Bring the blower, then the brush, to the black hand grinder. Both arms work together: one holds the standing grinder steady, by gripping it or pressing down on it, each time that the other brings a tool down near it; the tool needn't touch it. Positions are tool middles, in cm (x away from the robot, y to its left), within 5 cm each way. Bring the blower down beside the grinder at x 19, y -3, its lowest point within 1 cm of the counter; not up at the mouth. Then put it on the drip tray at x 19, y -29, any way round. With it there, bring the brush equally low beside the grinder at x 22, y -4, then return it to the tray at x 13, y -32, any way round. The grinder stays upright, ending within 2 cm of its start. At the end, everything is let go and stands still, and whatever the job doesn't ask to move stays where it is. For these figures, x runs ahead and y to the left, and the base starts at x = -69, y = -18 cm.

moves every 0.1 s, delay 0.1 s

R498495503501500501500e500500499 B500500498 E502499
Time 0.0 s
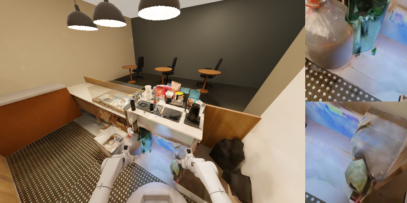C533 R565714338503589545600498498119e549604225 L446710345501587549600498501119e436604228 E500533

R493482511503501504500e500500499
R487463521506502509500e501500497
R482444529509503513500e501500496
R478427533512502515500e501499494
R474412532514500516500e501499492
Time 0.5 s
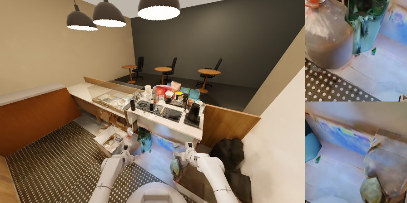C533 R559696349492583555599512496119e550604224 L446710345501587549600498501119e436604228 E500533

R473402527516498516500e501499492
R472396520516496515500e501499491
R471397510515495513500e502499492
R472404502514494510500e502499492
R475419495512493507500e501499493
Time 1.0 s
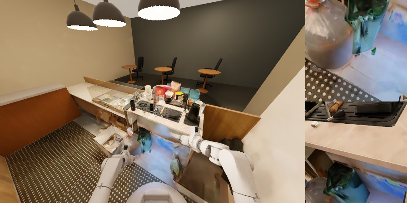C533 R544645360469560574592537508119e551604222 L446710345501587549600498501119e436604228 E500533

R480439492510494505500e500499494
R487463493506496503500e500499495
R495486495e500500498
R498497498
hold
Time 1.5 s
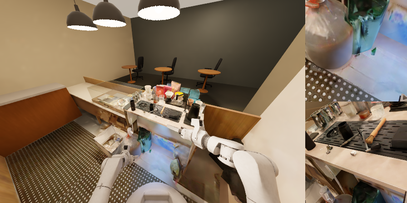C533 R537623358460549578589541520119e551603220 L446710345501587549600498501119e435604228 E500533

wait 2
L496492505502501499500e495499498
L488470520507503497500e483496495
L481438538514508495500e467492491
L483406546520514495500e453486488
L497380543523521495500e445479487
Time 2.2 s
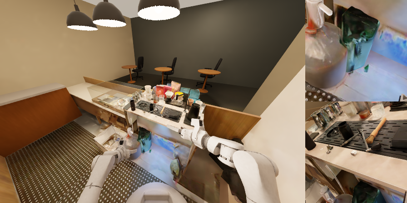C533 R537623358460549578589541520119e551603220 L442692356510580560599492493119e426602226 E500533

L520368528522528496500e444473490
L543371506520532499500e447469493
L556389484516533501500e455469494
L555419471511528502500e465473497
L538454475506518502500e479482498
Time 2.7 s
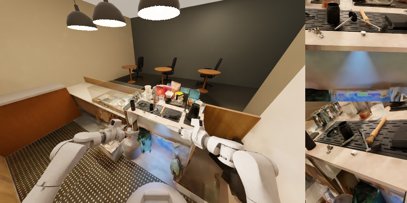C533 R537623358460549578589541520119e551603220 L458632362548556568583497444119e403590223 E500533

L516483487502508501500e491492498
L504496496
L502499498
L502499498
L502499498
L502499499
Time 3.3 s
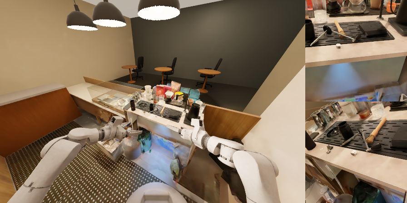C533 R537623358460549578589541520119e551603220 L465624357555554564576500435119e398586223 E500533

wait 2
B504502500
B509504500
B513506500
B517509500
B518510500
B519511500
B519511500
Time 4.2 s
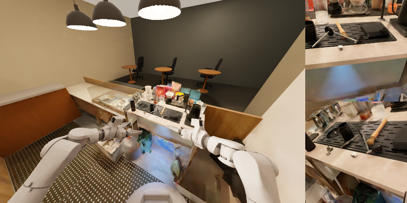C532 R540628362460549578589541520119e554608223 L468629361555554564576500435119e401590226 E500533

B519511500
B519511500
B519511500
B519511500
B519511500
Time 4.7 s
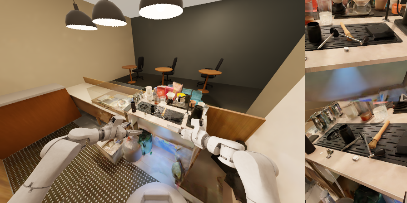C532 R539623360459549577589541521119e555603222 L467623358554554564577499436119e401585222 E500533

B519511500
B519511500
B519512500
B519512500
B519512500
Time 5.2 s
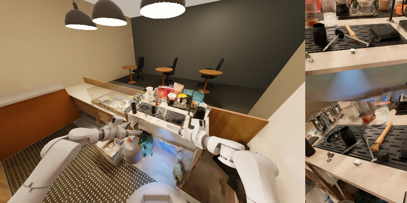C533 R540627361461549578589541519119e552607223 L468628361556554563575499434119e399590227 E500533

B519511500
B519511500
B519511500
B519511500
B519511500
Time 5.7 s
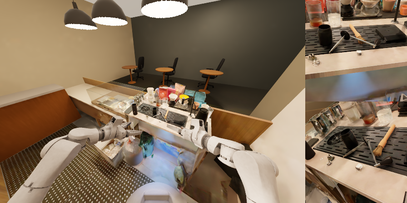C532 R540626361461549578589541519119e553606223 L468627361556554563575499434119e399589227 E500533

B519511500
B519511500
B519511500
B519511500
B519511500
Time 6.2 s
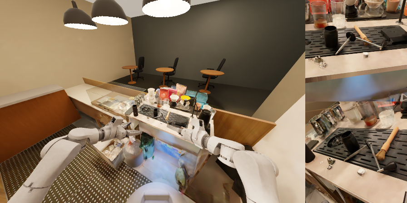C532 R537628363460549578589541520119e551609225 L465629362555554564576499435119e398591227 E500533

B519511500
B519511500
B519511500
B519511500
B519512500
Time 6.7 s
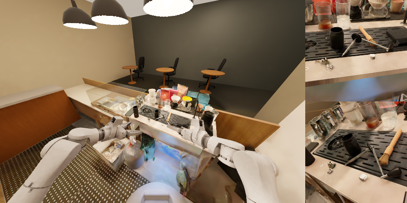C532 R537621362461549578589541519119e550601224 L465622362556554563575499434119e397584228 E500533

B519512500
B519512500
B519511500
B519511500
B519511500
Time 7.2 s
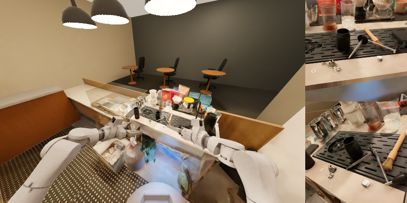C533 R539627361460549578589541519119e552607223 L467627361555554563575499434119e399589226 E500533

B519511500
B519511500
B519511500
B519511500
B519511500
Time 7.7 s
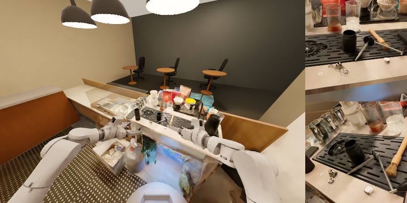C533 R540629362461549578589541519119e553609223 L468629361556554563575499434119e400591227 E500533

B519511500
B519511500
B519511500
B519511500
B519511500
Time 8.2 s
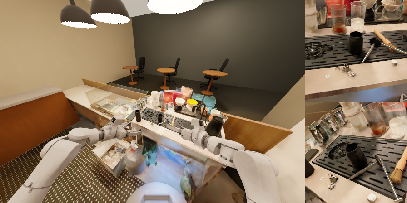C533 R540630361460549577589541520119e555610223 L468631360555554564576499435119e402592225 E500533

B519511500
B519512500
B519512500
B519512500
B519511500
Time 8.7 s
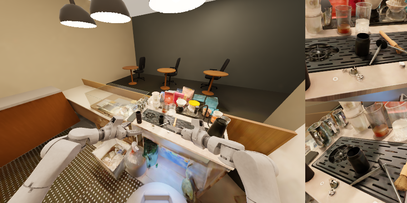C533 R541632361460549578589541519119e554612223 L469633361556554563575499434119e401594227 E500533

B519511500
B519511500
B519511500
B519511500
B519511500
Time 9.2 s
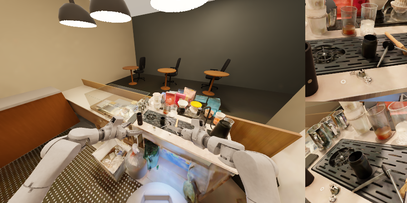C533 R538632359459549577589541521119e553612221 L466633358555554564576499435119e400595222 E500533

B519511500
B519511500
B519511500
B519511500
B519511500
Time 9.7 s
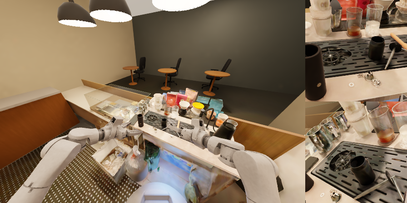C532 R539627362461549578589541519119e552607224 L467627362556554563575499434119e399589228 E500533

B519511500
B519511500
B519511500
B519511500
B519512500
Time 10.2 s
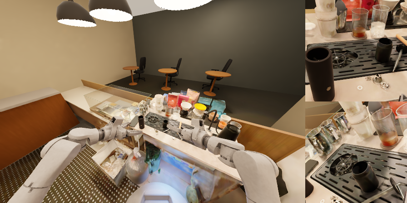C532 R538630364460549578589541520119e551611226 L466631363555554563576499435119e398593228 E500533

B519512500
B519512500
B519511500
B519511500
B519511500
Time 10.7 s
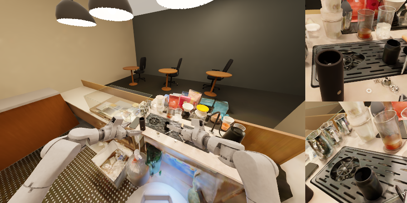C532 R544628365459549577589541521119e559608227 L472629364555554564576499435119e406591228 E500533

B519511500
B515509500
B510507500
B506505500
hold
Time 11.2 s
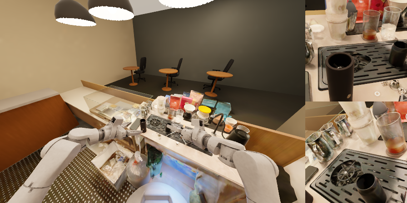C532 R537627361461549578589541519119e551607223 L465628361556554563575499434119e397590227 E500533

hold
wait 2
R498500502e500500502
R492499509501498501500e502502508
R483497520503495501500e505504518
R476494531505492501500e509505527
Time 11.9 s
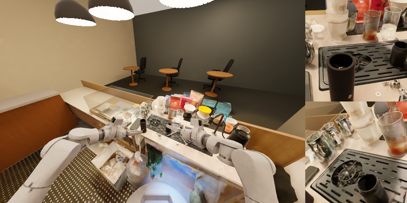C532 R535628363459548577588542521119e551608226 L466628361556554563575499434119e397590227 E500533

R473494539506491500500e512505536
R471494545506490499500e514504543
R470493549506489498500e517501550
R473493552507488496500e519498555
R478494554507487494500e520493558
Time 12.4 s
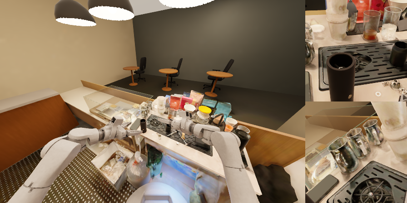C532 R519626382444542572582540541119e558609244 L466628361556554563575499434119e397590227 E500533

R486496555507488492500e521488560
R495496555507490490500e522483559
R507497554506491489500e523478558
R519496554505492488500e523473556
R531495553505494487500e522469552
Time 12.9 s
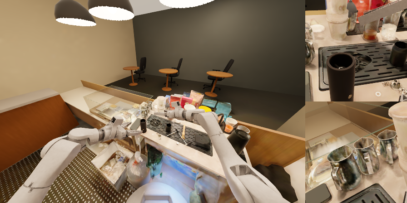C532 R513627407435545562576525561119e568602272 L466628361556554563575499434119e397590227 E500533

R540492550505496487500e521468546
R547491545504498487500e519467540
R551489540503499488500e517468534
R549487533503500490500e515470528
R544487527502500492500e513475521
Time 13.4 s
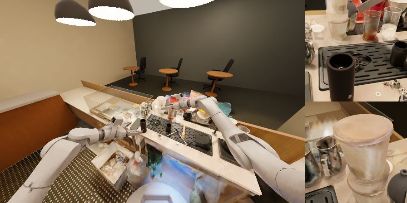C532 R533626427441554560574507566119e578588291 L466628361556554563575499434119e397590227 E500533

R535490519501500493500e509480516
R524492513502501495500e506488509
R511496506e503496502
R504500502
R502500501
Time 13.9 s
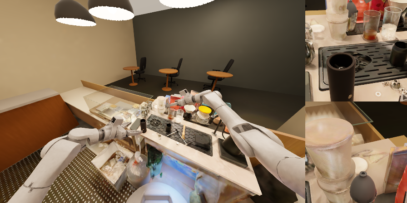C532 R544622433445558561575501566119e581581297 L466628361556554563575499434119e397590227 E500533

R502500501
R502500501
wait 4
R499503504500500500495 L502503504500500500495
R498506507500501500495 L505506509500500500495
R496507508500501500494 L503506513501500501494
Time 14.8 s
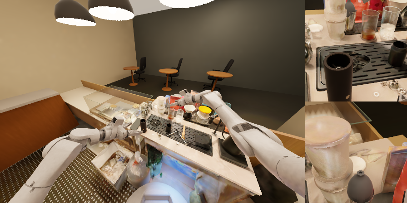C532 R545623434446558561575500566115e581580298 L467629361556554563575499434115e398590227 E500533

R495507508500501501494 L502505515501499501494
R495505507500501501494 L502505513501499500494
R495506507500500500494 L502505512501499500494
R495506508500500500494 L503506513500499500494
R496506508500501500494 L503506514500500500494
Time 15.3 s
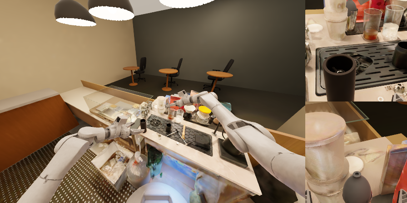C532 R543627438447558562576500565103e577579300 L470632366556554563575499434102e399592233 E500533

R495506508500501500494 L502506515501499501494
R495506507499501501494 L502504513501499501494
R496504506500500501494 L503504512501500500494
R496503506500500500494 L503506513500500500494
R496504505500500500494 L503506514500499501494
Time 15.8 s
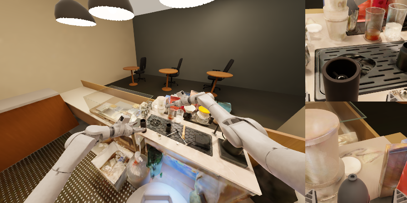C532 R542630441448558563577500564091e573576304 L473636372557554563574499433089e400593238 E500533

R495503506500501500494 L503506515501499501494
R496504505500501500494 L502506512500499500494
R494504504500500500494 L502505512500499500494
R495504505500500500494 L504506512
R495502504500500501494 L502504510
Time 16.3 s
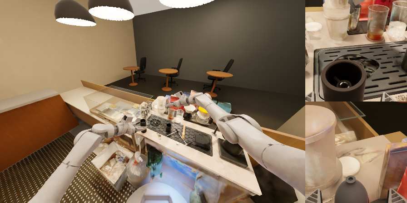C532 R540632444449558563578500563079e570573306 L476639377556554563575499434077e402595244 E500533

R495502504500500501494 L502503509
R495504504500500500494 L503505510
R495503504500499500494 L503504509
R495501503500499500494 L501502507
R496499502500500500494 L500501505501500500495
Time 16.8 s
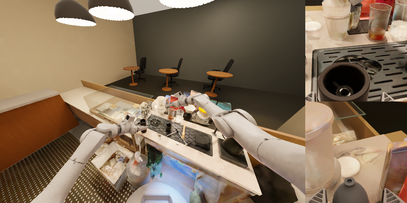C532 R539634446449558563578500563066e566569309 L479641380556554563575499434077e404596247 E500533

R497499500500500501494 L498500503501500500495
R499501499500500501494 L498500502500499501494
R499501499500500500494 L499501501500499501494
R498500499499500500494 L499500501500500500494
R499502498499500501494 L499500500500500500494
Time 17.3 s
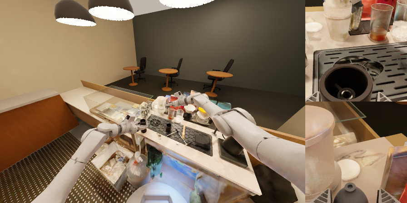C532 R538634447448558563577500563054e565568310 L479642381556554563575500434065e404596247 E500533

R500501499500500501494 L499500500500500500494
R499499500500500500494 L499499500500500500494
R499499500500500500494 L499499500500500500494
R500500500500500500494 L500500500500500500494
R501500500500500500494 L500500500500500500495
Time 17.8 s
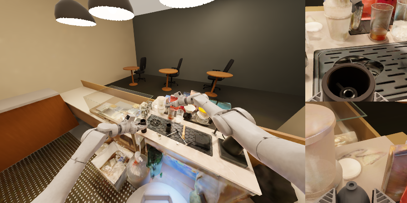C532 R538634446448558563577500563042e565568310 L478642381556554563575500434057e404596247 E500533

R500500500500500500494 L500500500500500500495
R499498500500500500494 L500500500500500500507
R499498500500500500494
R501500500500500500494
R502502499500500500494
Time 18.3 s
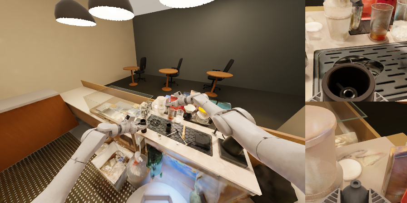C532 R538634446448558563577500563030e565568310 L478642381556554563575500434057e404596247 E500533

R500499500500500500494
R499499500500500500494
R500500500500500500495
R500500500500500500495
R500494500500500500507
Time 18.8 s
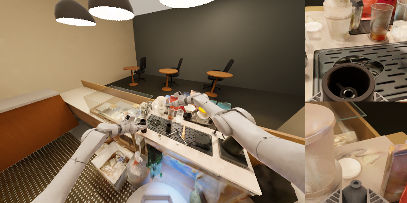C532 R538634446448558563577500563026e566568310 L478642381556554563575500434057e404596247 E500533

R499487500
R501486499
R501491498
R501490498
R500488498
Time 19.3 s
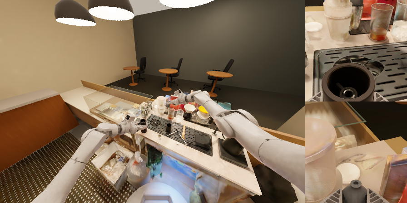C532 R542630447448558562576499565026e574570310 L483642380555554564576500435057e411596246 E500533

R500485498
R500485497
R501486495
R501488493
R502489492
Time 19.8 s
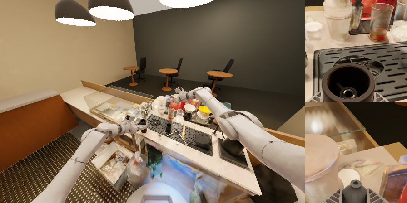C532 R543622446448558562576499565026e577572308 L483642380555554564576500435057e411596246 E500533

R502488492
R502488492
R501490494
R501492492
R500491489
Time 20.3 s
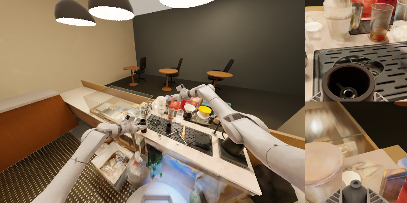C532 R544617443448558562576499565026e581574306 L483642380555554564576500435057e411596246 E500533

R501491487
R501492487
R501493488
R500493489
R500494490
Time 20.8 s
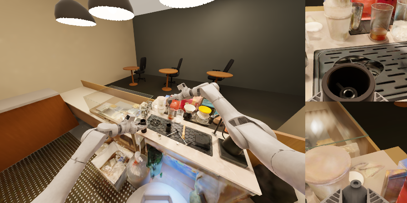C532 R544611438448558562576499565026e585577303 L483642380555554564576500435057e411596246 E500533

R500497494
R500497494
R500495493
R500495492
R500496492
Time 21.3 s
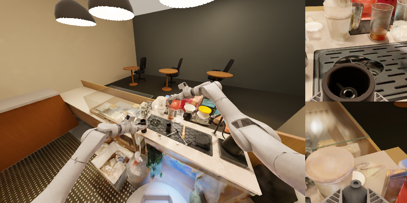C532 R545608435448558562576499564026e587578301 L483642380555554564576500435057e411596246 E500533

R499497493
R499497494
R499497494
R499497495
R499498495
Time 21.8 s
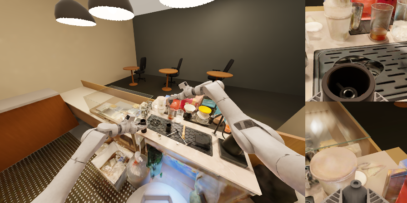C532 R545607432448558562576499564026e588579300 L483642380555554564576500435057e411596246 E500533

R499497495
R499498495
R499498496
R499499496
R499498496
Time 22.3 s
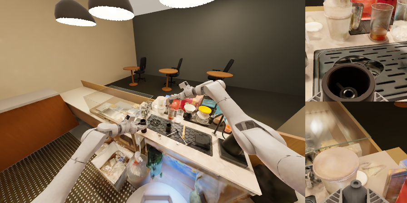C532 R546605431448558562576499564026e589579299 L483642380555554564576500435057e411596246 E500533

R499499497
R499499497
R499498496
R499498496
R499499496
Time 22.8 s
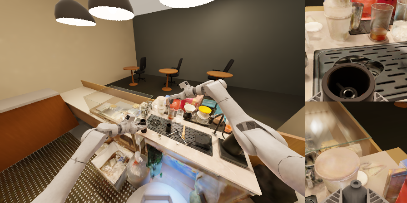C532 R546604430448558562576499564026e590579299 L483642380555554564576500435057e411596246 E500533

R499499497
R499499497
R499498496
R499498496
R499500497
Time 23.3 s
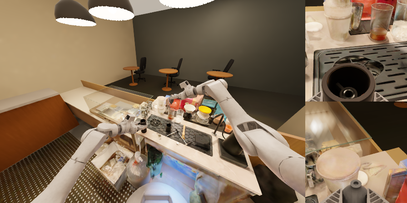C532 R546604429448558562576499564026e590580299 L483642380555554564576500435057e411596246 E500533

R498500498
R498500499
R498500499
R498500499
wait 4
R498501499e500501498
R494504497501500499500e502504495
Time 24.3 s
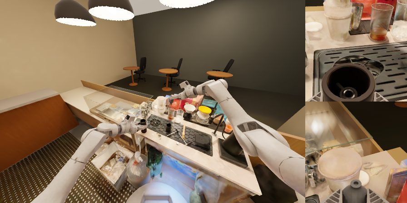C532 R545604428447558562576500565026e591580298 L483642380555554564576500435057e411596246 E500533

R487509495503500498500e504509490
R479515489503499497500e505513485
R472519484504498497500e506515482
R465522478504498497500e508516478
R460526471503498498500e509517475
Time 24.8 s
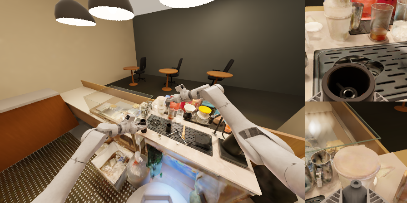C532 R535609424448556565576495565026e592585292 L483642380555554564576500435057e411596246 E500533

R458527464503498499500e510517473
R456529456501498500500e510516471
R456531449499498501500e510514471
R459529446498498501500e510512472
R464527445497498501500e509511473
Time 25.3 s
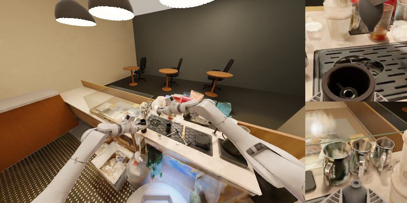C532 R514623403447556564574494567026e597592280 L483642380555554564576500435057e411596246 E500533

R469523448497499502500e508509475
R475520454497499502500e508507478
R482515463497499501500e506504484
R489508477e503502490
R495503490e502501495
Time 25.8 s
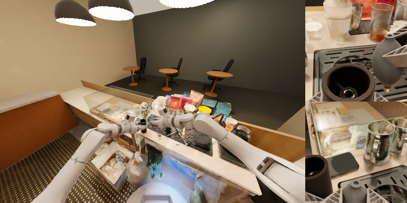C532 R501633382445558560573500568026e600596270 L483642380555554564576500435057e411596246 E500533

R498501497
R498500499
R498500499
R498499499
R498499499
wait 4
R499506500
R499512500500500501500
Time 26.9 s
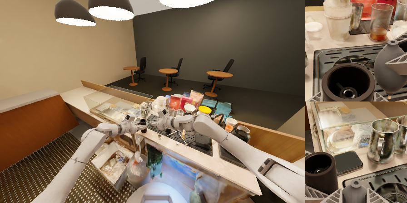C532 R500634379444558559573500568026e601596269 L483642380555554564576500435057e411596246 E500533

R501516502
R502514502
R502511502
R502510502
R502507501
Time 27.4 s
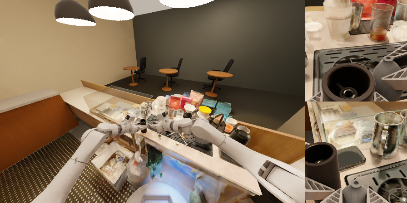C532 R499639379443557559573501569026e601597267 L483642380555554564576500435057e411596246 E500533

R502503501
R502501502
R502501502
R502495502
R501489501
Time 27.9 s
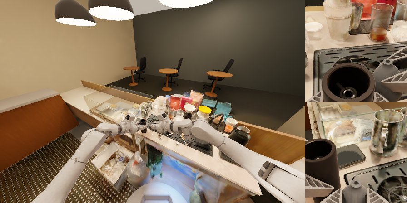C532 R499640379444557559573501568026e601597266 L483642380555554564576500435057e411596246 E500533

R501488501
R502487501501503501500
R504485501502506502500
R502486498502507503500
R501488497502507503500
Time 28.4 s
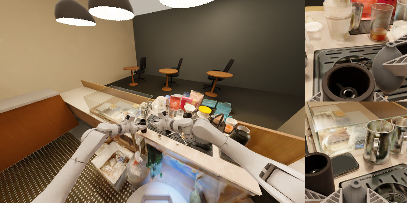C532 R500635381446555563576500565026e600598266 L483642380555554564576500435057e411596246 E500533

R501487497503506503500
R502485498503507503500
R503484499503508503500
R502484499503507504500
R500491499502504503500
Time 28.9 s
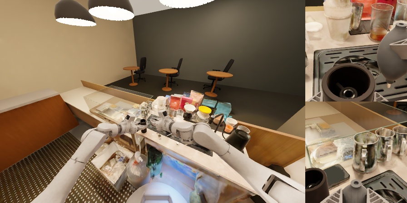C532 R502627380453549574584500554026e597602259 L483642380555554564576500435057e411596246 E500533

R501496500
R502498501
R501498501
R502498502
R502498502
R501498501
R501498501
R501499501
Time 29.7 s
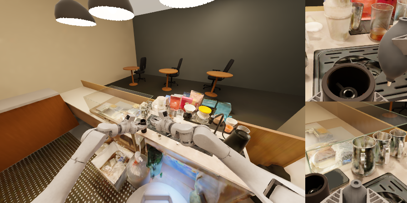C532 R502626380454547575586501552026e595603256 L483642380555554564576500435057e411596246 E500533

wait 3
R500496501e498501499
R502487504502501501500e491505495
R507479506504502502500e482510487
R516476507505504502500e474513479
R531481507503507502500e467514473
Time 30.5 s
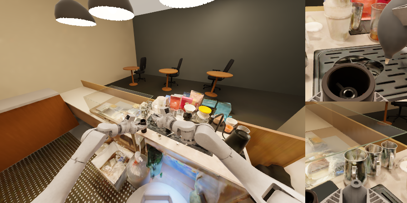C532 R506618384456542580588499548026e591605253 L483642380555554564576500435057e411596246 E500533

R550491505500511502500e463513469
R568506499497515501500e462510465
R581521490493517500500e464506464
R586533480490518500500e466503467
R579537473490517500500e471500470
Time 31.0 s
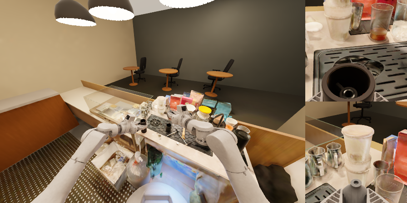C532 R543616387479543588597499524026e574610239 L483642380555554564576500435057e411596246 E500533

R561534471491513501500e478499475
R536524478493508501500e486499485
R512512489496503500500e494499494
R500504496
R498501499
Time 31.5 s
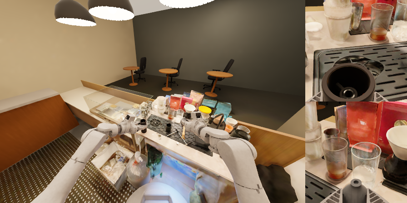C532 R566627378494552585600500507026e566610231 L483642380555554564576500435057e411596246 E500533

R498501499
R498501499
R498501499
R498501499
hold
R498506500499500500500
R498512500497500500500
R499516500496500500500
R499515501496500500500
R499515500496500500500
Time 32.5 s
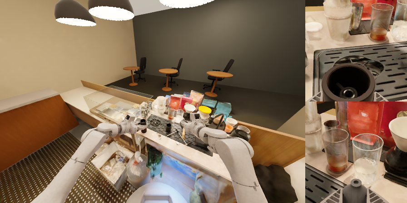C532 R565631377494556583600500507026e566610232 L483642380555554564576500435057e411596246 E500533

R499515501496500500500
R498515501496500500500
R498515501497500500500
R499515500497500500500e506500505
R500512503e507500505
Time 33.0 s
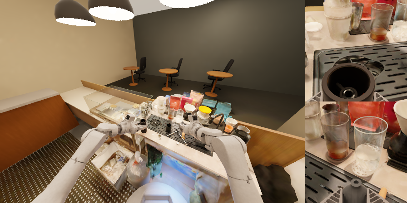C532 R565638377494561579600501508026e565610235 L483642380555554564576500435057e411596246 E500533

R498509507499499500500
R496507511498499501500
R495507513
R495507513497500501500
R495508512497500500500
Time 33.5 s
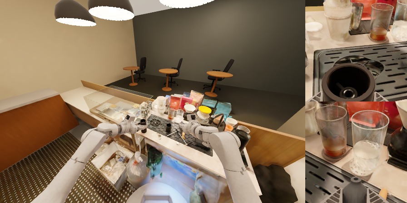C532 R565643382494563577600500507026e567610241 L483642380555554564576500435057e411596246 E500533

R494509512497499500500
R495510511497499500500
R496511510
R495511510497500500500
R495512510497500500500e504498515
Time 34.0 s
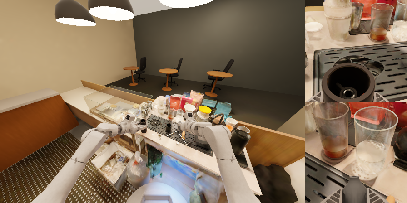C532 R564646387494566575600500508026e566610248 L483642380555554564576500435057e411596246 E500533

R495513509497500501500e505498514
R495513508497499501500
R494512508
R494507505499499500527
R495502502499500501527
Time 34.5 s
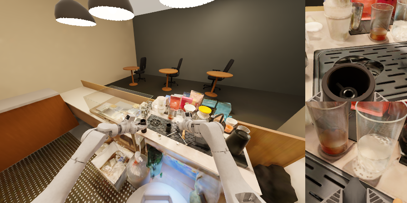C532 R562653392494570572600500507031e567609254 L483642380555554564576500435057e411596246 E500533

R498499501500500501515
hold
hold
hold
hold
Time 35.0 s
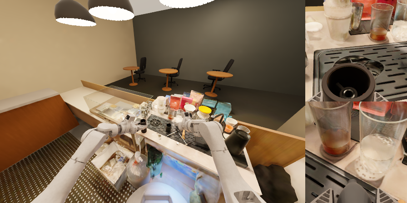C532 R561653392494570571600501508051e566609255 L483642380555554564576500435057e411596246 E500533

R500495498501500500500
R500489497503500500500
R500485496504500500500
R501485495504500500500
R501486495504500500500
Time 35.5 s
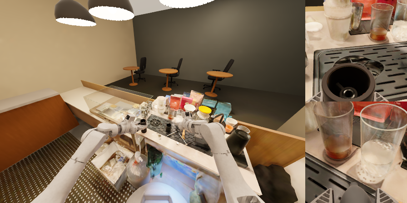C532 R561649391494567574600501508051e567609253 L483642380555554564576500435057e411596246 E500533

R501487495504500501495
R500486494504500501495e510501488
R500486494504500500494e511501487
R503486495504500499494
R501486495504500500494
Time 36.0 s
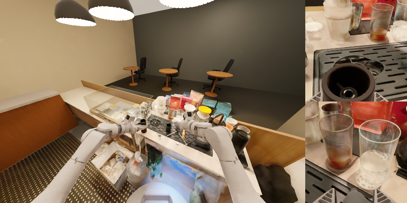C532 R562642389493562578600501508043e570610246 L483642380555554564576500435057e411596246 E500533

R500491497
R499497498
hold
hold
hold
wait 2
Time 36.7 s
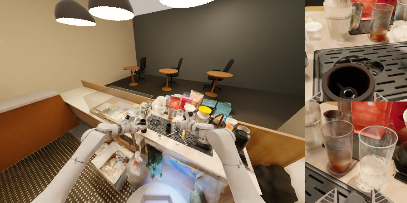C532 R562639387493559580600501508039e571610244 L483642380555554564576500435057e411596246 E500533

hold
hold
L500499500500500500529
L500499500500500500529
L500500500500500500516
hold
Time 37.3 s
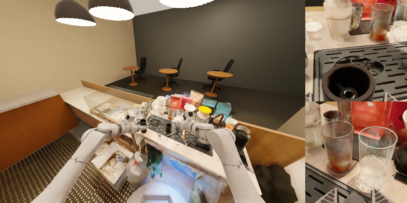C532 R562639387493559580600501508039e571610244 L483642380555554564576500435083e411596246 E500533

hold
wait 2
R501501496500502500495 L498495497
R501503491500504500495 L495491494
R500504488499505500500 L495490491
R502505488499506500500 L495491489
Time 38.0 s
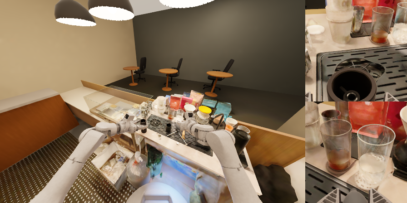C532 R562639385496559580600501504034e568610241 L482639380555553565576500435084e410596245 E500533

R501505488499505500500 L495491489
R501505487499505500500e493500489 L495492489
R502503491499504499500 L497495491
R499504491499503500500 L498494492499500500495
R499504489499504500500 L497491492500500500495
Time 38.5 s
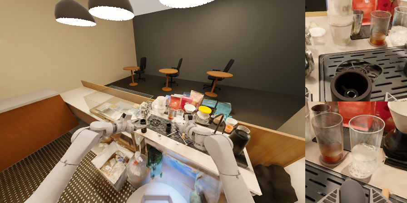C532 R563641380503560580600501495034e563610236 L479634376554554565576500435083e408595242 E500533

R500505487499505500500 L496490491500500500494
R502504487499506500500 L496491490499500500494
R503504487499506500500 L496490491499501500494
R502503489499505500500e494498490 L497491492499501500494
R502504488499506499500e495498489 L498492493499500500494
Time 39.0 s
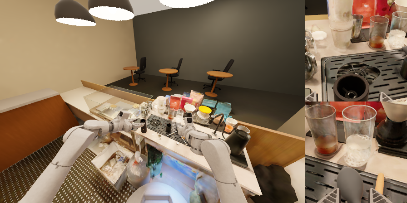C532 R563643374510562578599501486034e557609231 L476628374554553565576501435071e407593240 E500533

R499504487499506500500 L499492494499500499494
R499505487499505501500 L500492495500500499494
R500504488500505500500 L500493496500500500494
R502503489500505499500 L500494496499501500494
R502503490499504499500 L500494497499501500494
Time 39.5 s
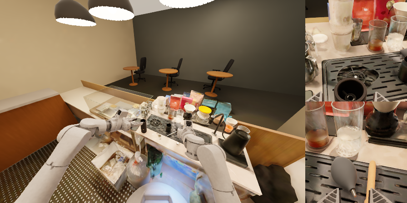C532 R563645368517563576597501477034e553607226 L476624372554553565576500435058e406593239 E500533

R503502493499503500500 L500494498500500500494
R502502494500503500500 L501494498500500500494
R503502493500503499500 L500495499500500500494
R502502493499503499500 L500495499500500500494
R502502494499503499500 L500495499500500499494
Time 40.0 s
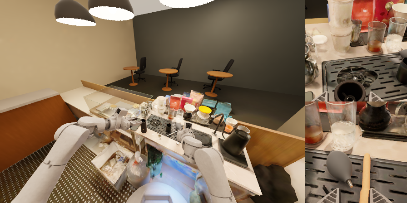C532 R563646364521563575596501472034e550606222 L475621371554554564576500435045e405592240 E500533

R502501495 L501495499500500499494
R502502495500502499500 L501496499500500500494
R503501495500503499500e491496495 L501496499500500500494
R502502495e490496496 L501496499500500500494
R500503496499501500500 L500497499500500500494
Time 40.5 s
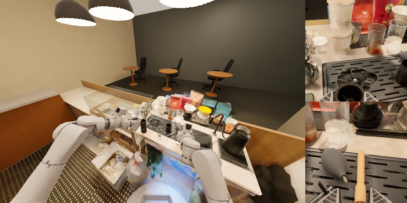C532 R564646362525563573595501468034e547605220 L475620371554554565576500435032e405592240 E500533

R500501497 L500497499500500500494e495495501
R501501497500502500500 L500497499e495495502
R502501496 L498498500
R502501497 L500498499
R502501497499501499500 L500498499
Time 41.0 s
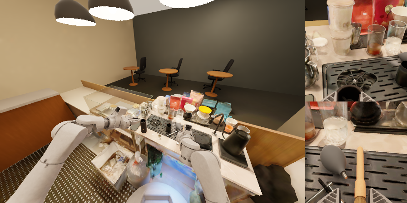C532 R563647361525564573594502466034e545604219 L475619371554554565576500435024e404591240 E500533

R502500497 L500498500
R501501497500501499500 L500498500
R502501497 L500497499
R502501497499502499500 L500497499
R502501497e493497499 L500497499
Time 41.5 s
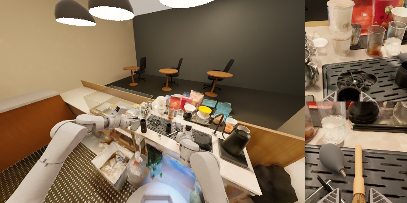C532 R563647360526564572593502464034e544603218 L475618371554554565576500435024e404591240 E500533

R500502497 L500498499e495495501
R500502497 L500498499e495495501
R501502498
hold
hold
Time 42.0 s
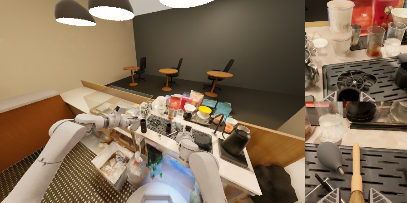C532 R564647359528565571593501463034e542603218 L475617371554554565576500435024e403590241 E500533

hold
L504501501499501499500e500500503
L517506503499504499500e502501511
L534511505499507499500e505503520
L545514507499510499500e508504529
L555517507499513499500e510503535
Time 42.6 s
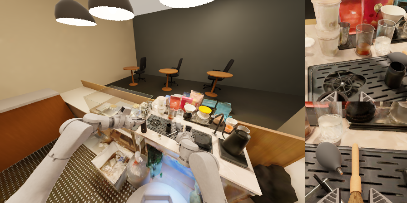C532 R564647359528564571593501463034e542603218 L486621371560554559571497430024e404590247 E500533

L561520504499514500500e512501540
L561523500500515502500e513498542
L558526496500516504500e513496542
L551528493500516506500e514494541
L541527493500515506500e513493537
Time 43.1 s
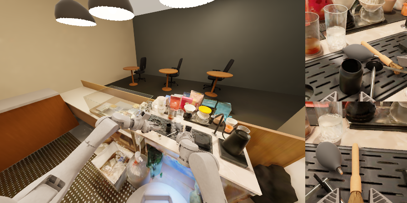C532 R564647359528564571593501463034e542603218 L518637367572559537549496413024e410590265 E500533

L531524493501512506500e511492530
L520519495501509505500e508493522
L510511499501506504500e505495514
L503503502501502502500e502498506
L501499502
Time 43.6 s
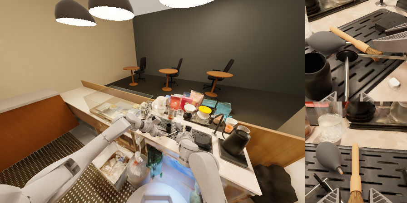C532 R564647358528564571593501463034e542603218 L530648363572565525533499406024e415588277 E500533

hold
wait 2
R502503504500500502500 L504504502
R504507508500500504500 L508508503
R505508511500500506500 L508510505
R504508512500500507500 L508510506501499500500
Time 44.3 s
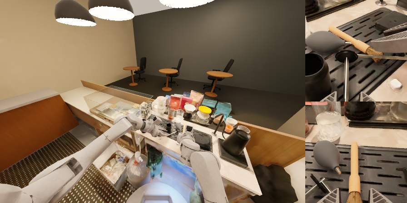C532 R565650360526566571593503463034e543603219 L532650363572565525533499406024e416588278 E500533

R504506510500500506500 L507509506
R503506510500500505500 L508509504
R503507512500500505500 L508510505
R503507512500500506500e512507514 L509510506500499500500
R502505510500500505500e514507511 L507507505
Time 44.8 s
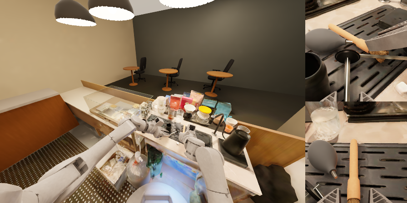C532 R567655365519569570592511463034e543605225 L536655365572565526534500406024e420590280 E500533

R506503510 L507506504
R504504511 L507507504
R503503510 L506506504
R503501508 L504505503
R502499506501501501495 L502503503500499500495
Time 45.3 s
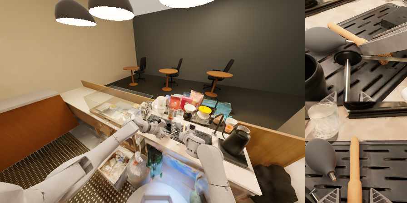C532 R568658368518570570592513464034e547606229 L540658367572565526534500406024e424591281 E500533

R502498504501501501495e506502501 L500501502500499500495
R502497503501501501493e506502500 L499501501500500500493
R502497503501500500493 L498501500500500500493
R500497503501500501493 L498501500500500500494
R499497503501500501493 L499501500500500500495
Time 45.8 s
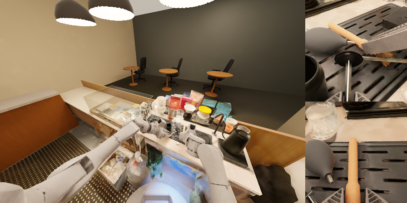C532 R569659369518569570592513463022e549607229 L540658367572565527535500406011e424591282 E500533

R500497502501501501493 L500501500500500500495
R501498501501501500493 L500501500500500500495
R500499500500500500494 L499501499500500500495
R499501499500500500495 L499501499500500500495
R499501499500500500495 L500501499500500500507
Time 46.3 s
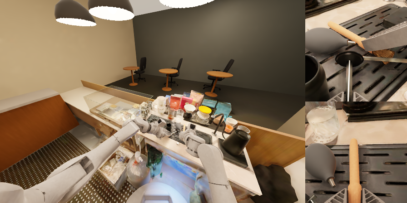C532 R569658369518569570592514463015e549607229 L540658367572564527535500406007e424591281 E500533

R504500501500500500507 L500501500
R508500503 L500500500
R512500504 L499500500
R511499505
R506500503 L500500500500500501517
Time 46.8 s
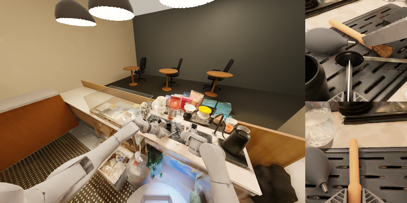C532 R572658370518569570592514463015e550608231 L540658367572564527535500406007e424591281 E500533

L500500500500500501517
L501499500500500500510
L501498500
L501498500
L501498500
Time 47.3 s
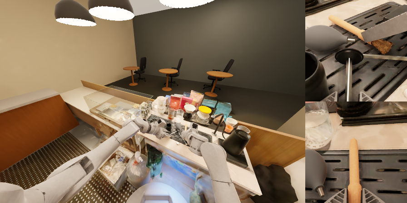C532 R573658371518569570592514463015e550608232 L540659367571565527535500406023e424591281 E500533

hold
R500494500 L496496499
R500488500 L492493497
R501483501 L490493495
R500485501 L491495494
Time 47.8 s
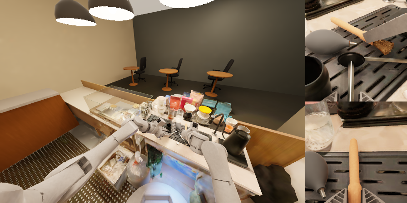C532 R573655371517569570592514463015e550608232 L538656367571564527535501406023e422591281 E500533

R499485501501499499500e505501502 L492494494499500500520
R499484501502498499500e508502499 L492493494499500500520
R499483502503497499500 L492492494499500500510
R497484501503497499500 L492492494
R499488500 L493494495
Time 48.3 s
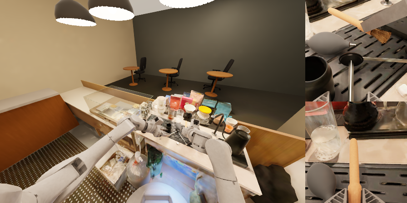C532 R573648372516567572593515466015e551608234 L535652366571565527535501406041e419590279 E500533

R498488500502498499500 L493494495
R497485501503497499500 L493493495
R496484501503496499500 L493492494
R496485500503496499500 L493492494
R498486500504497499500 L493492494
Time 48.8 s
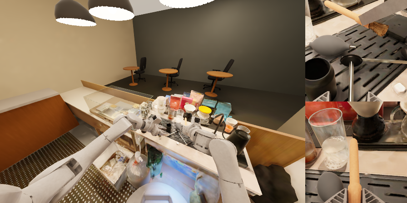C532 R571641373513563576595514472015e554609233 L531647365571565527535501406041e416588278 E500533

R499491499502498499500 L495495496
R500495499 L498499497
R500498500e506501499 L499501497
R501498501e506501498 L500501497
R502498501 L500501497
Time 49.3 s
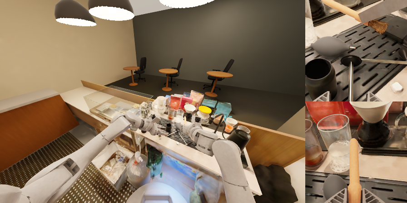C532 R570638372511562578596514475015e557609231 L529644364571565527535501406041e414588277 E500533

R501498501 L500501498
hold
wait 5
L499496501501500499500e500502497
L497486504502498497500e501507491
L494473508503495495500e504513482
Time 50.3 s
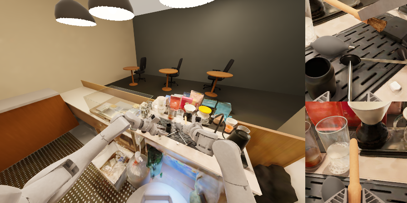C532 R571638372512562578596514474015e558609231 L528643364572564528536500407041e414589275 E500533

L485465509504493494500e506519473
L471464510503490493500e508522464
L456469509502486493500e509523457
L441477505501483495500e509521451
L429486499500482497500e510518448
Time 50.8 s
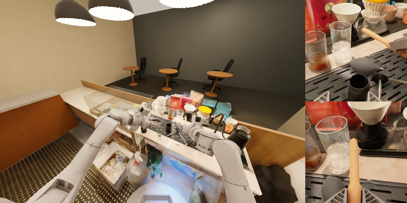C532 R571638372512562578596514474015e557609231 L514626371572554544551502414041e416596262 E500533

L425494493499482498500e510514449
L430501488498483499500e510510453
L443505486498487500500e509506463
L466505489498492500500e506503477
L488503495499497500500e503501491
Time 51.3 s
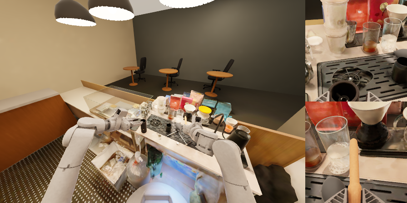C532 R571638372512562578596514474015e557609231 L476622369556553564575500434041e421603239 E500533

L497501499
hold
hold
hold
hold
hold
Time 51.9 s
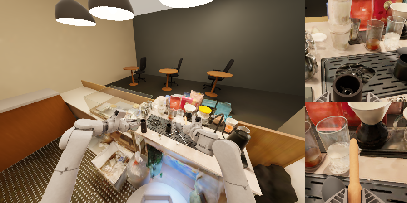C532 R571638372512562578596514474015e557609231 L474622368555554564576500435041e421603237 E500533

hold
L502505503500500500535
L503510505500500500535
L504513506500499500518
L504513507
L505513506e497499501
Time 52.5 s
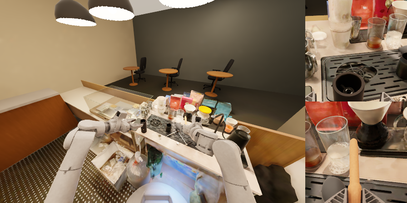C532 R571638372512562578596514474015e557609231 L475625370555554564576500435075e423604237 E500533

L503511506e495498501
L503512505
L506512506
L507511507
L506509508
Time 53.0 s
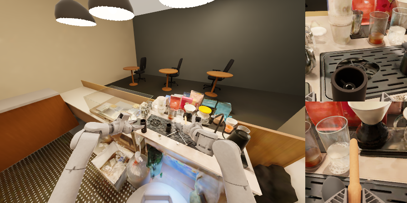C532 R571638372512562578596514474015e557609231 L477632372554554564577500436076e423604237 E500533

L505507507
L504506507
L504506507
L504505507
L503504507
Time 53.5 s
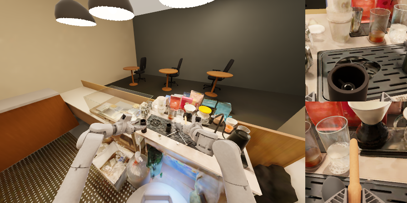C532 R571638372512562578596514474015e557609231 L479637375555554564577499436076e424604239 E500533

L503504506
L503503505
L503503505
L502503505
L502502505
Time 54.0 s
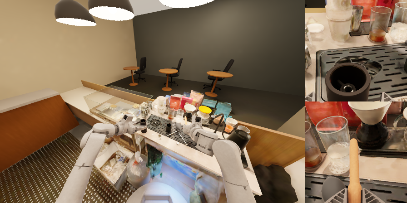C532 R571638372512562578596514474015e557609232 L481639377555554564577499436076e425605240 E500533

L502502505
L502502504
L502502504
L502501504
L501501504
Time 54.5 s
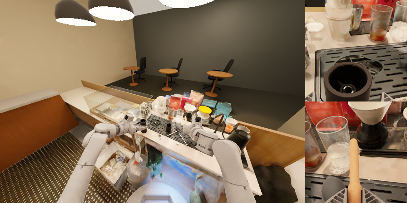C532 R571638372512562578596514474015e557609232 L482640378555554564577499436076e426605241 E500533

L501501503
L501501503
L501501503
L501501504
L502501504
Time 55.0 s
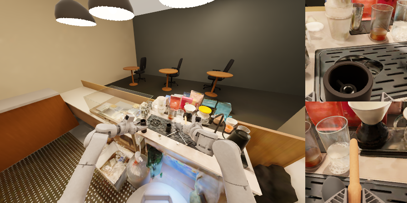C532 R571637372512562578596514474015e557609232 L482641379555554564577499436076e426605242 E500533

L502500504
L502500503
L501500504
L501501504
L501500503
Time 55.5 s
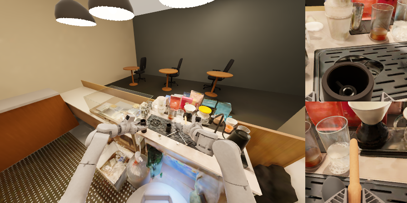C532 R571637372512562578596514474015e557609232 L483642380555554564577499436076e427605243 E500533

L501499502501500501495
L500499502501500501495
L500499502501500500494
L500499502500500500494
L500500501500500500494
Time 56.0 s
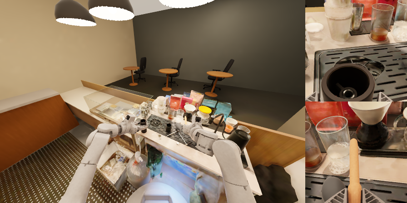C532 R571637372512562578596514474015e557609232 L483642380554554565576500436067e427605243 E500533

L500500500500500500494
L500500500500500500494
L501500500500500500494
L501500500500500500494
L500500499500500500495
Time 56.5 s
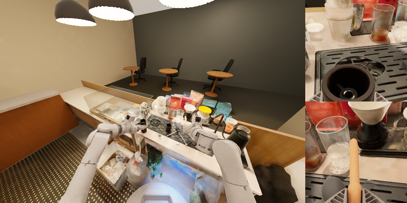C532 R571637372512562578596514474015e557609232 L483642381554554565577501436057e427605243 E500533

L500500499500500500495
L500500500500500500507
hold
hold
hold
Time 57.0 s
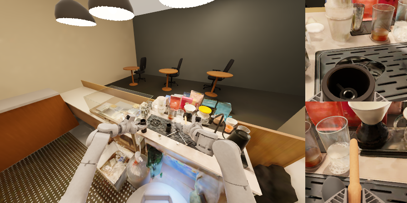C532 R571637373512562578596514474015e558609232 L483642381554554565577501436057e427605243 E500533

R489498505501498501500e503500500
R459492518503492502500e508502508
R424488529505486503500e514503519
R401489531505482503500e520503528
R396497523503480502500e526502534
R407510512501481499500e529499537
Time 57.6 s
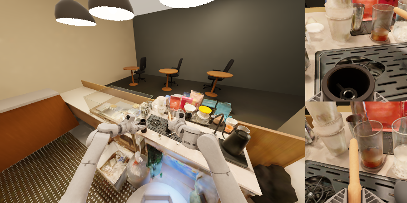C532 R534635382490557581598521498015e563610239 L483642381554554565577501436057e427605243 E500533

R428524502499484496500e530497535
R454534497497488494500e529495532
R479533497497493494500e524494526
R496522500498497495500e515496516
R502509502e506498507
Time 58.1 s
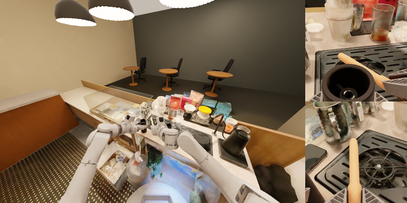C532 R504647380474562574597516520015e576609253 L483642381554554565577501436057e427605243 E500533

R502501502
hold
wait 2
R495504500495499499500
R490507500490499499500
R492501503494499499500
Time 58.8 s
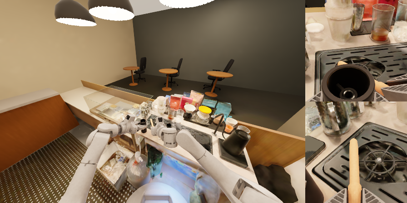C532 R503651379475567570597515520015e575608257 L483642381554554565577501436057e427605243 E500533

R496504502e483501498
R500512500e487503490
R499518496
R501515498
R502512500
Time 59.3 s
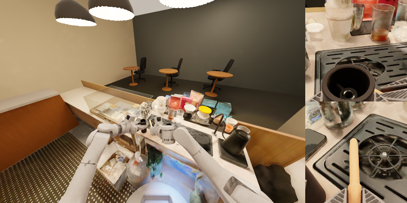C532 R501655380475569568597515521015e569608258 L483642381554554565577501436057e427605243 E500533

R502508500
R502504499e494501495
R502502500e493501496
R501502499
R502495500
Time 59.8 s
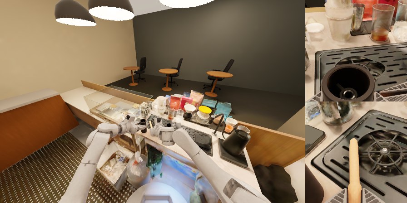C532 R501657380475569568597515521015e568609257 L483642381554554565577501436057e427605243 E500533

R503489500
R500484499
R498484499
R498485500e482500498
R503486501505501501500e494503484
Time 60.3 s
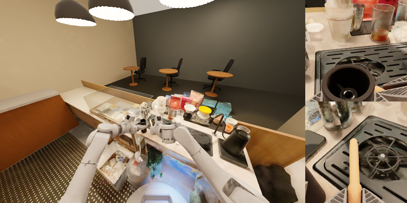C532 R502652380476569568597514520015e567609256 L483642381554554565577501436057e427605243 E500533

R505489498510501503500
R507493497510501502500
R507499498505501500500
R502500499
Re495501496
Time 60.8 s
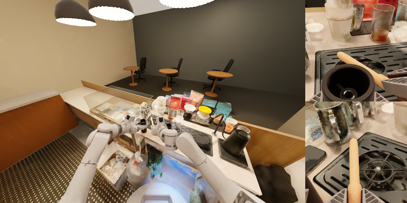C532 R504647380475560576597514521015e570610249 L483642381554554565577501436057e427605243 E500533

Re495501496
hold
hold
hold
hold
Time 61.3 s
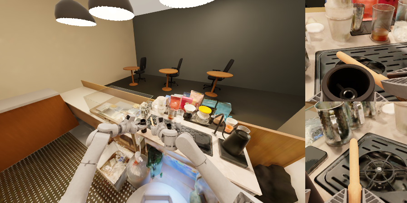C532 R503647380475560576597514521015e569610249 L483642381554554565577501436057e427605243 E500533

hold
hold
hold
R504494502501501501500e496500496
R518479506502505503500e487501488
R540466508503511505500e476501479
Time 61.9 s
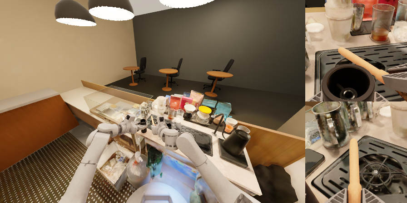C532 R505646381475559577597514520015e568610248 L483642381554554565577501436057e427605243 E500533

R568465504503517506500e469499469
R597478491501522504500e465496463
R617497472497525501500e465493461
R618513454493525499500e468491464
R598519448492521498500e474490471
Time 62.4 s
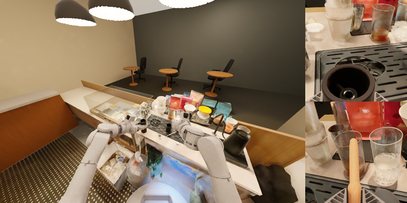C532 R556633379505556583597517482015e553609234 L483642381554554565577501436057e427605243 E500533

R560516460494513499500e483493481
R521508482497504501500e493496491
R502502496
R498500500
R497499501
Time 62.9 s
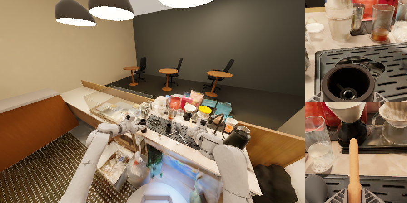C532 R578638366518562576593514466015e547606227 L483642381554554565577501436057e427605243 E500533

R497499501
R498499501
R498499501
R498499501
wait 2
R500506500499500500500
R500512499498500501500
R501515499497500501500
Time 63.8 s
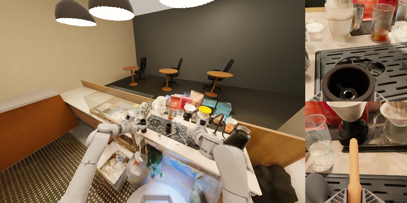C532 R578639366518563576593514466015e547606227 L483642381554554565577501436057e427605243 E500533

R502515500497500501500e510503504
R500516500497500501500e513504504
R505515499497500500500
R504514499497500500500
R502515500
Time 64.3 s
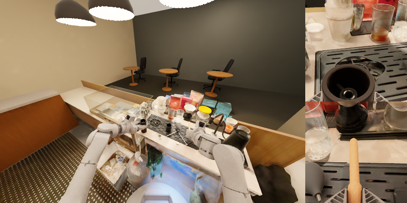C532 R578646366516567573593515466015e550607228 L483642381554554565577501436057e427605243 E500533

R501516499498500500500e513503499
R502516499e515503497
R502516499498499500500
R501516498
R502514499
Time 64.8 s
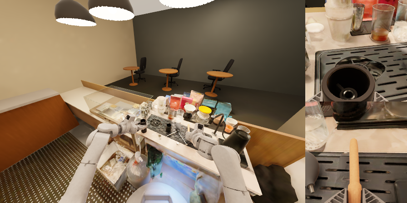C532 R578654366515569571593514466015e554608228 L483642381554554565577501436057e427605243 E500533

R503511499
R502509499
R502505499500501499521 L500500499500500500529
R502503498500501499521 L500500499500500500529
R503502498500500499513e505500497 L500500500500500500516
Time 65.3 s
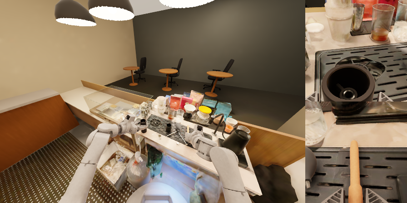C532 R577657366515569571593515466028e555608227 L483642381554554565577501436076e427605243 E500533

R503502498e505501498
R501502498
R500502498
R500502499
R500496498 L498495497
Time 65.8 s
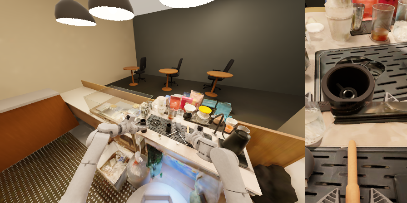C532 R578657366515569571593514466035e556608226 L483642381554554565577501436084e427605243 E500533

R500490497501500499500 L495491493
R498487496502500499500 L493489491
R498487495502500499500 L494490490
R500487495503501499500 L494490490
R501487495 L494490490
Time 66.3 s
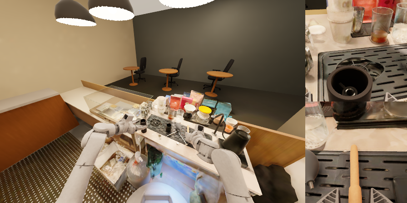C532 R577653364516567572593514466035e556608224 L481638378554553565577501436084e425605241 E500533

R502490496 L495492492
R501489496502500499500e505499494 L496492492
R501488496e506499491 L495491491
R499487496502500499500 L494490491
R499486496503500499500 L494490490
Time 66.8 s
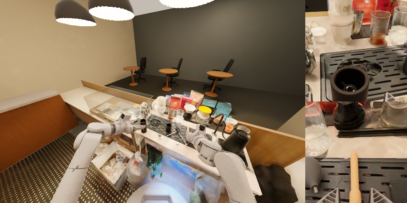C532 R577647362518564575593514466035e557607220 L477633374554553565577501436084e423604238 E500533

R500487495 L494489490
R502486495502501498500 L494489490
R501489496 L496492492
R501495498 L499497496
R502498499 L501499498
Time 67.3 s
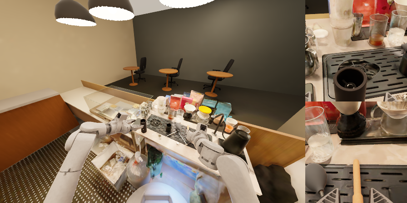C532 R577641361519561577593514466035e557606217 L474629371554554565577501436084e421603236 E500533

R502499499
R502499500
hold
hold
hold
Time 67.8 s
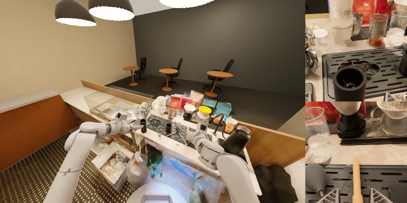C532 R577641361519561577593514466035e556606217 L475629370554554565577501436084e421603236 E500533

hold
hold
hold
hold
hold
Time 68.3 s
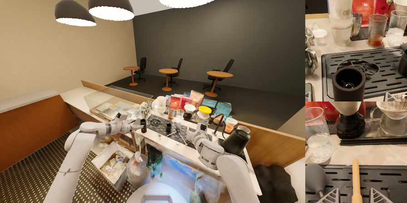C532 R577641361519561577593514466035e556606217 L475629370554554565577501436084e421603235 E500533

hold
hold
hold
hold
hold
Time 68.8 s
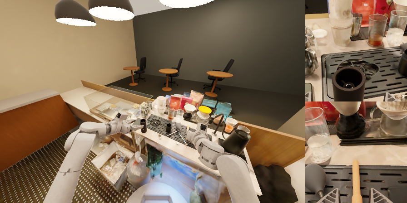C532 R577641361519561577593514466035e556606217 L475629370554554565577501436084e421603235 E500533

done
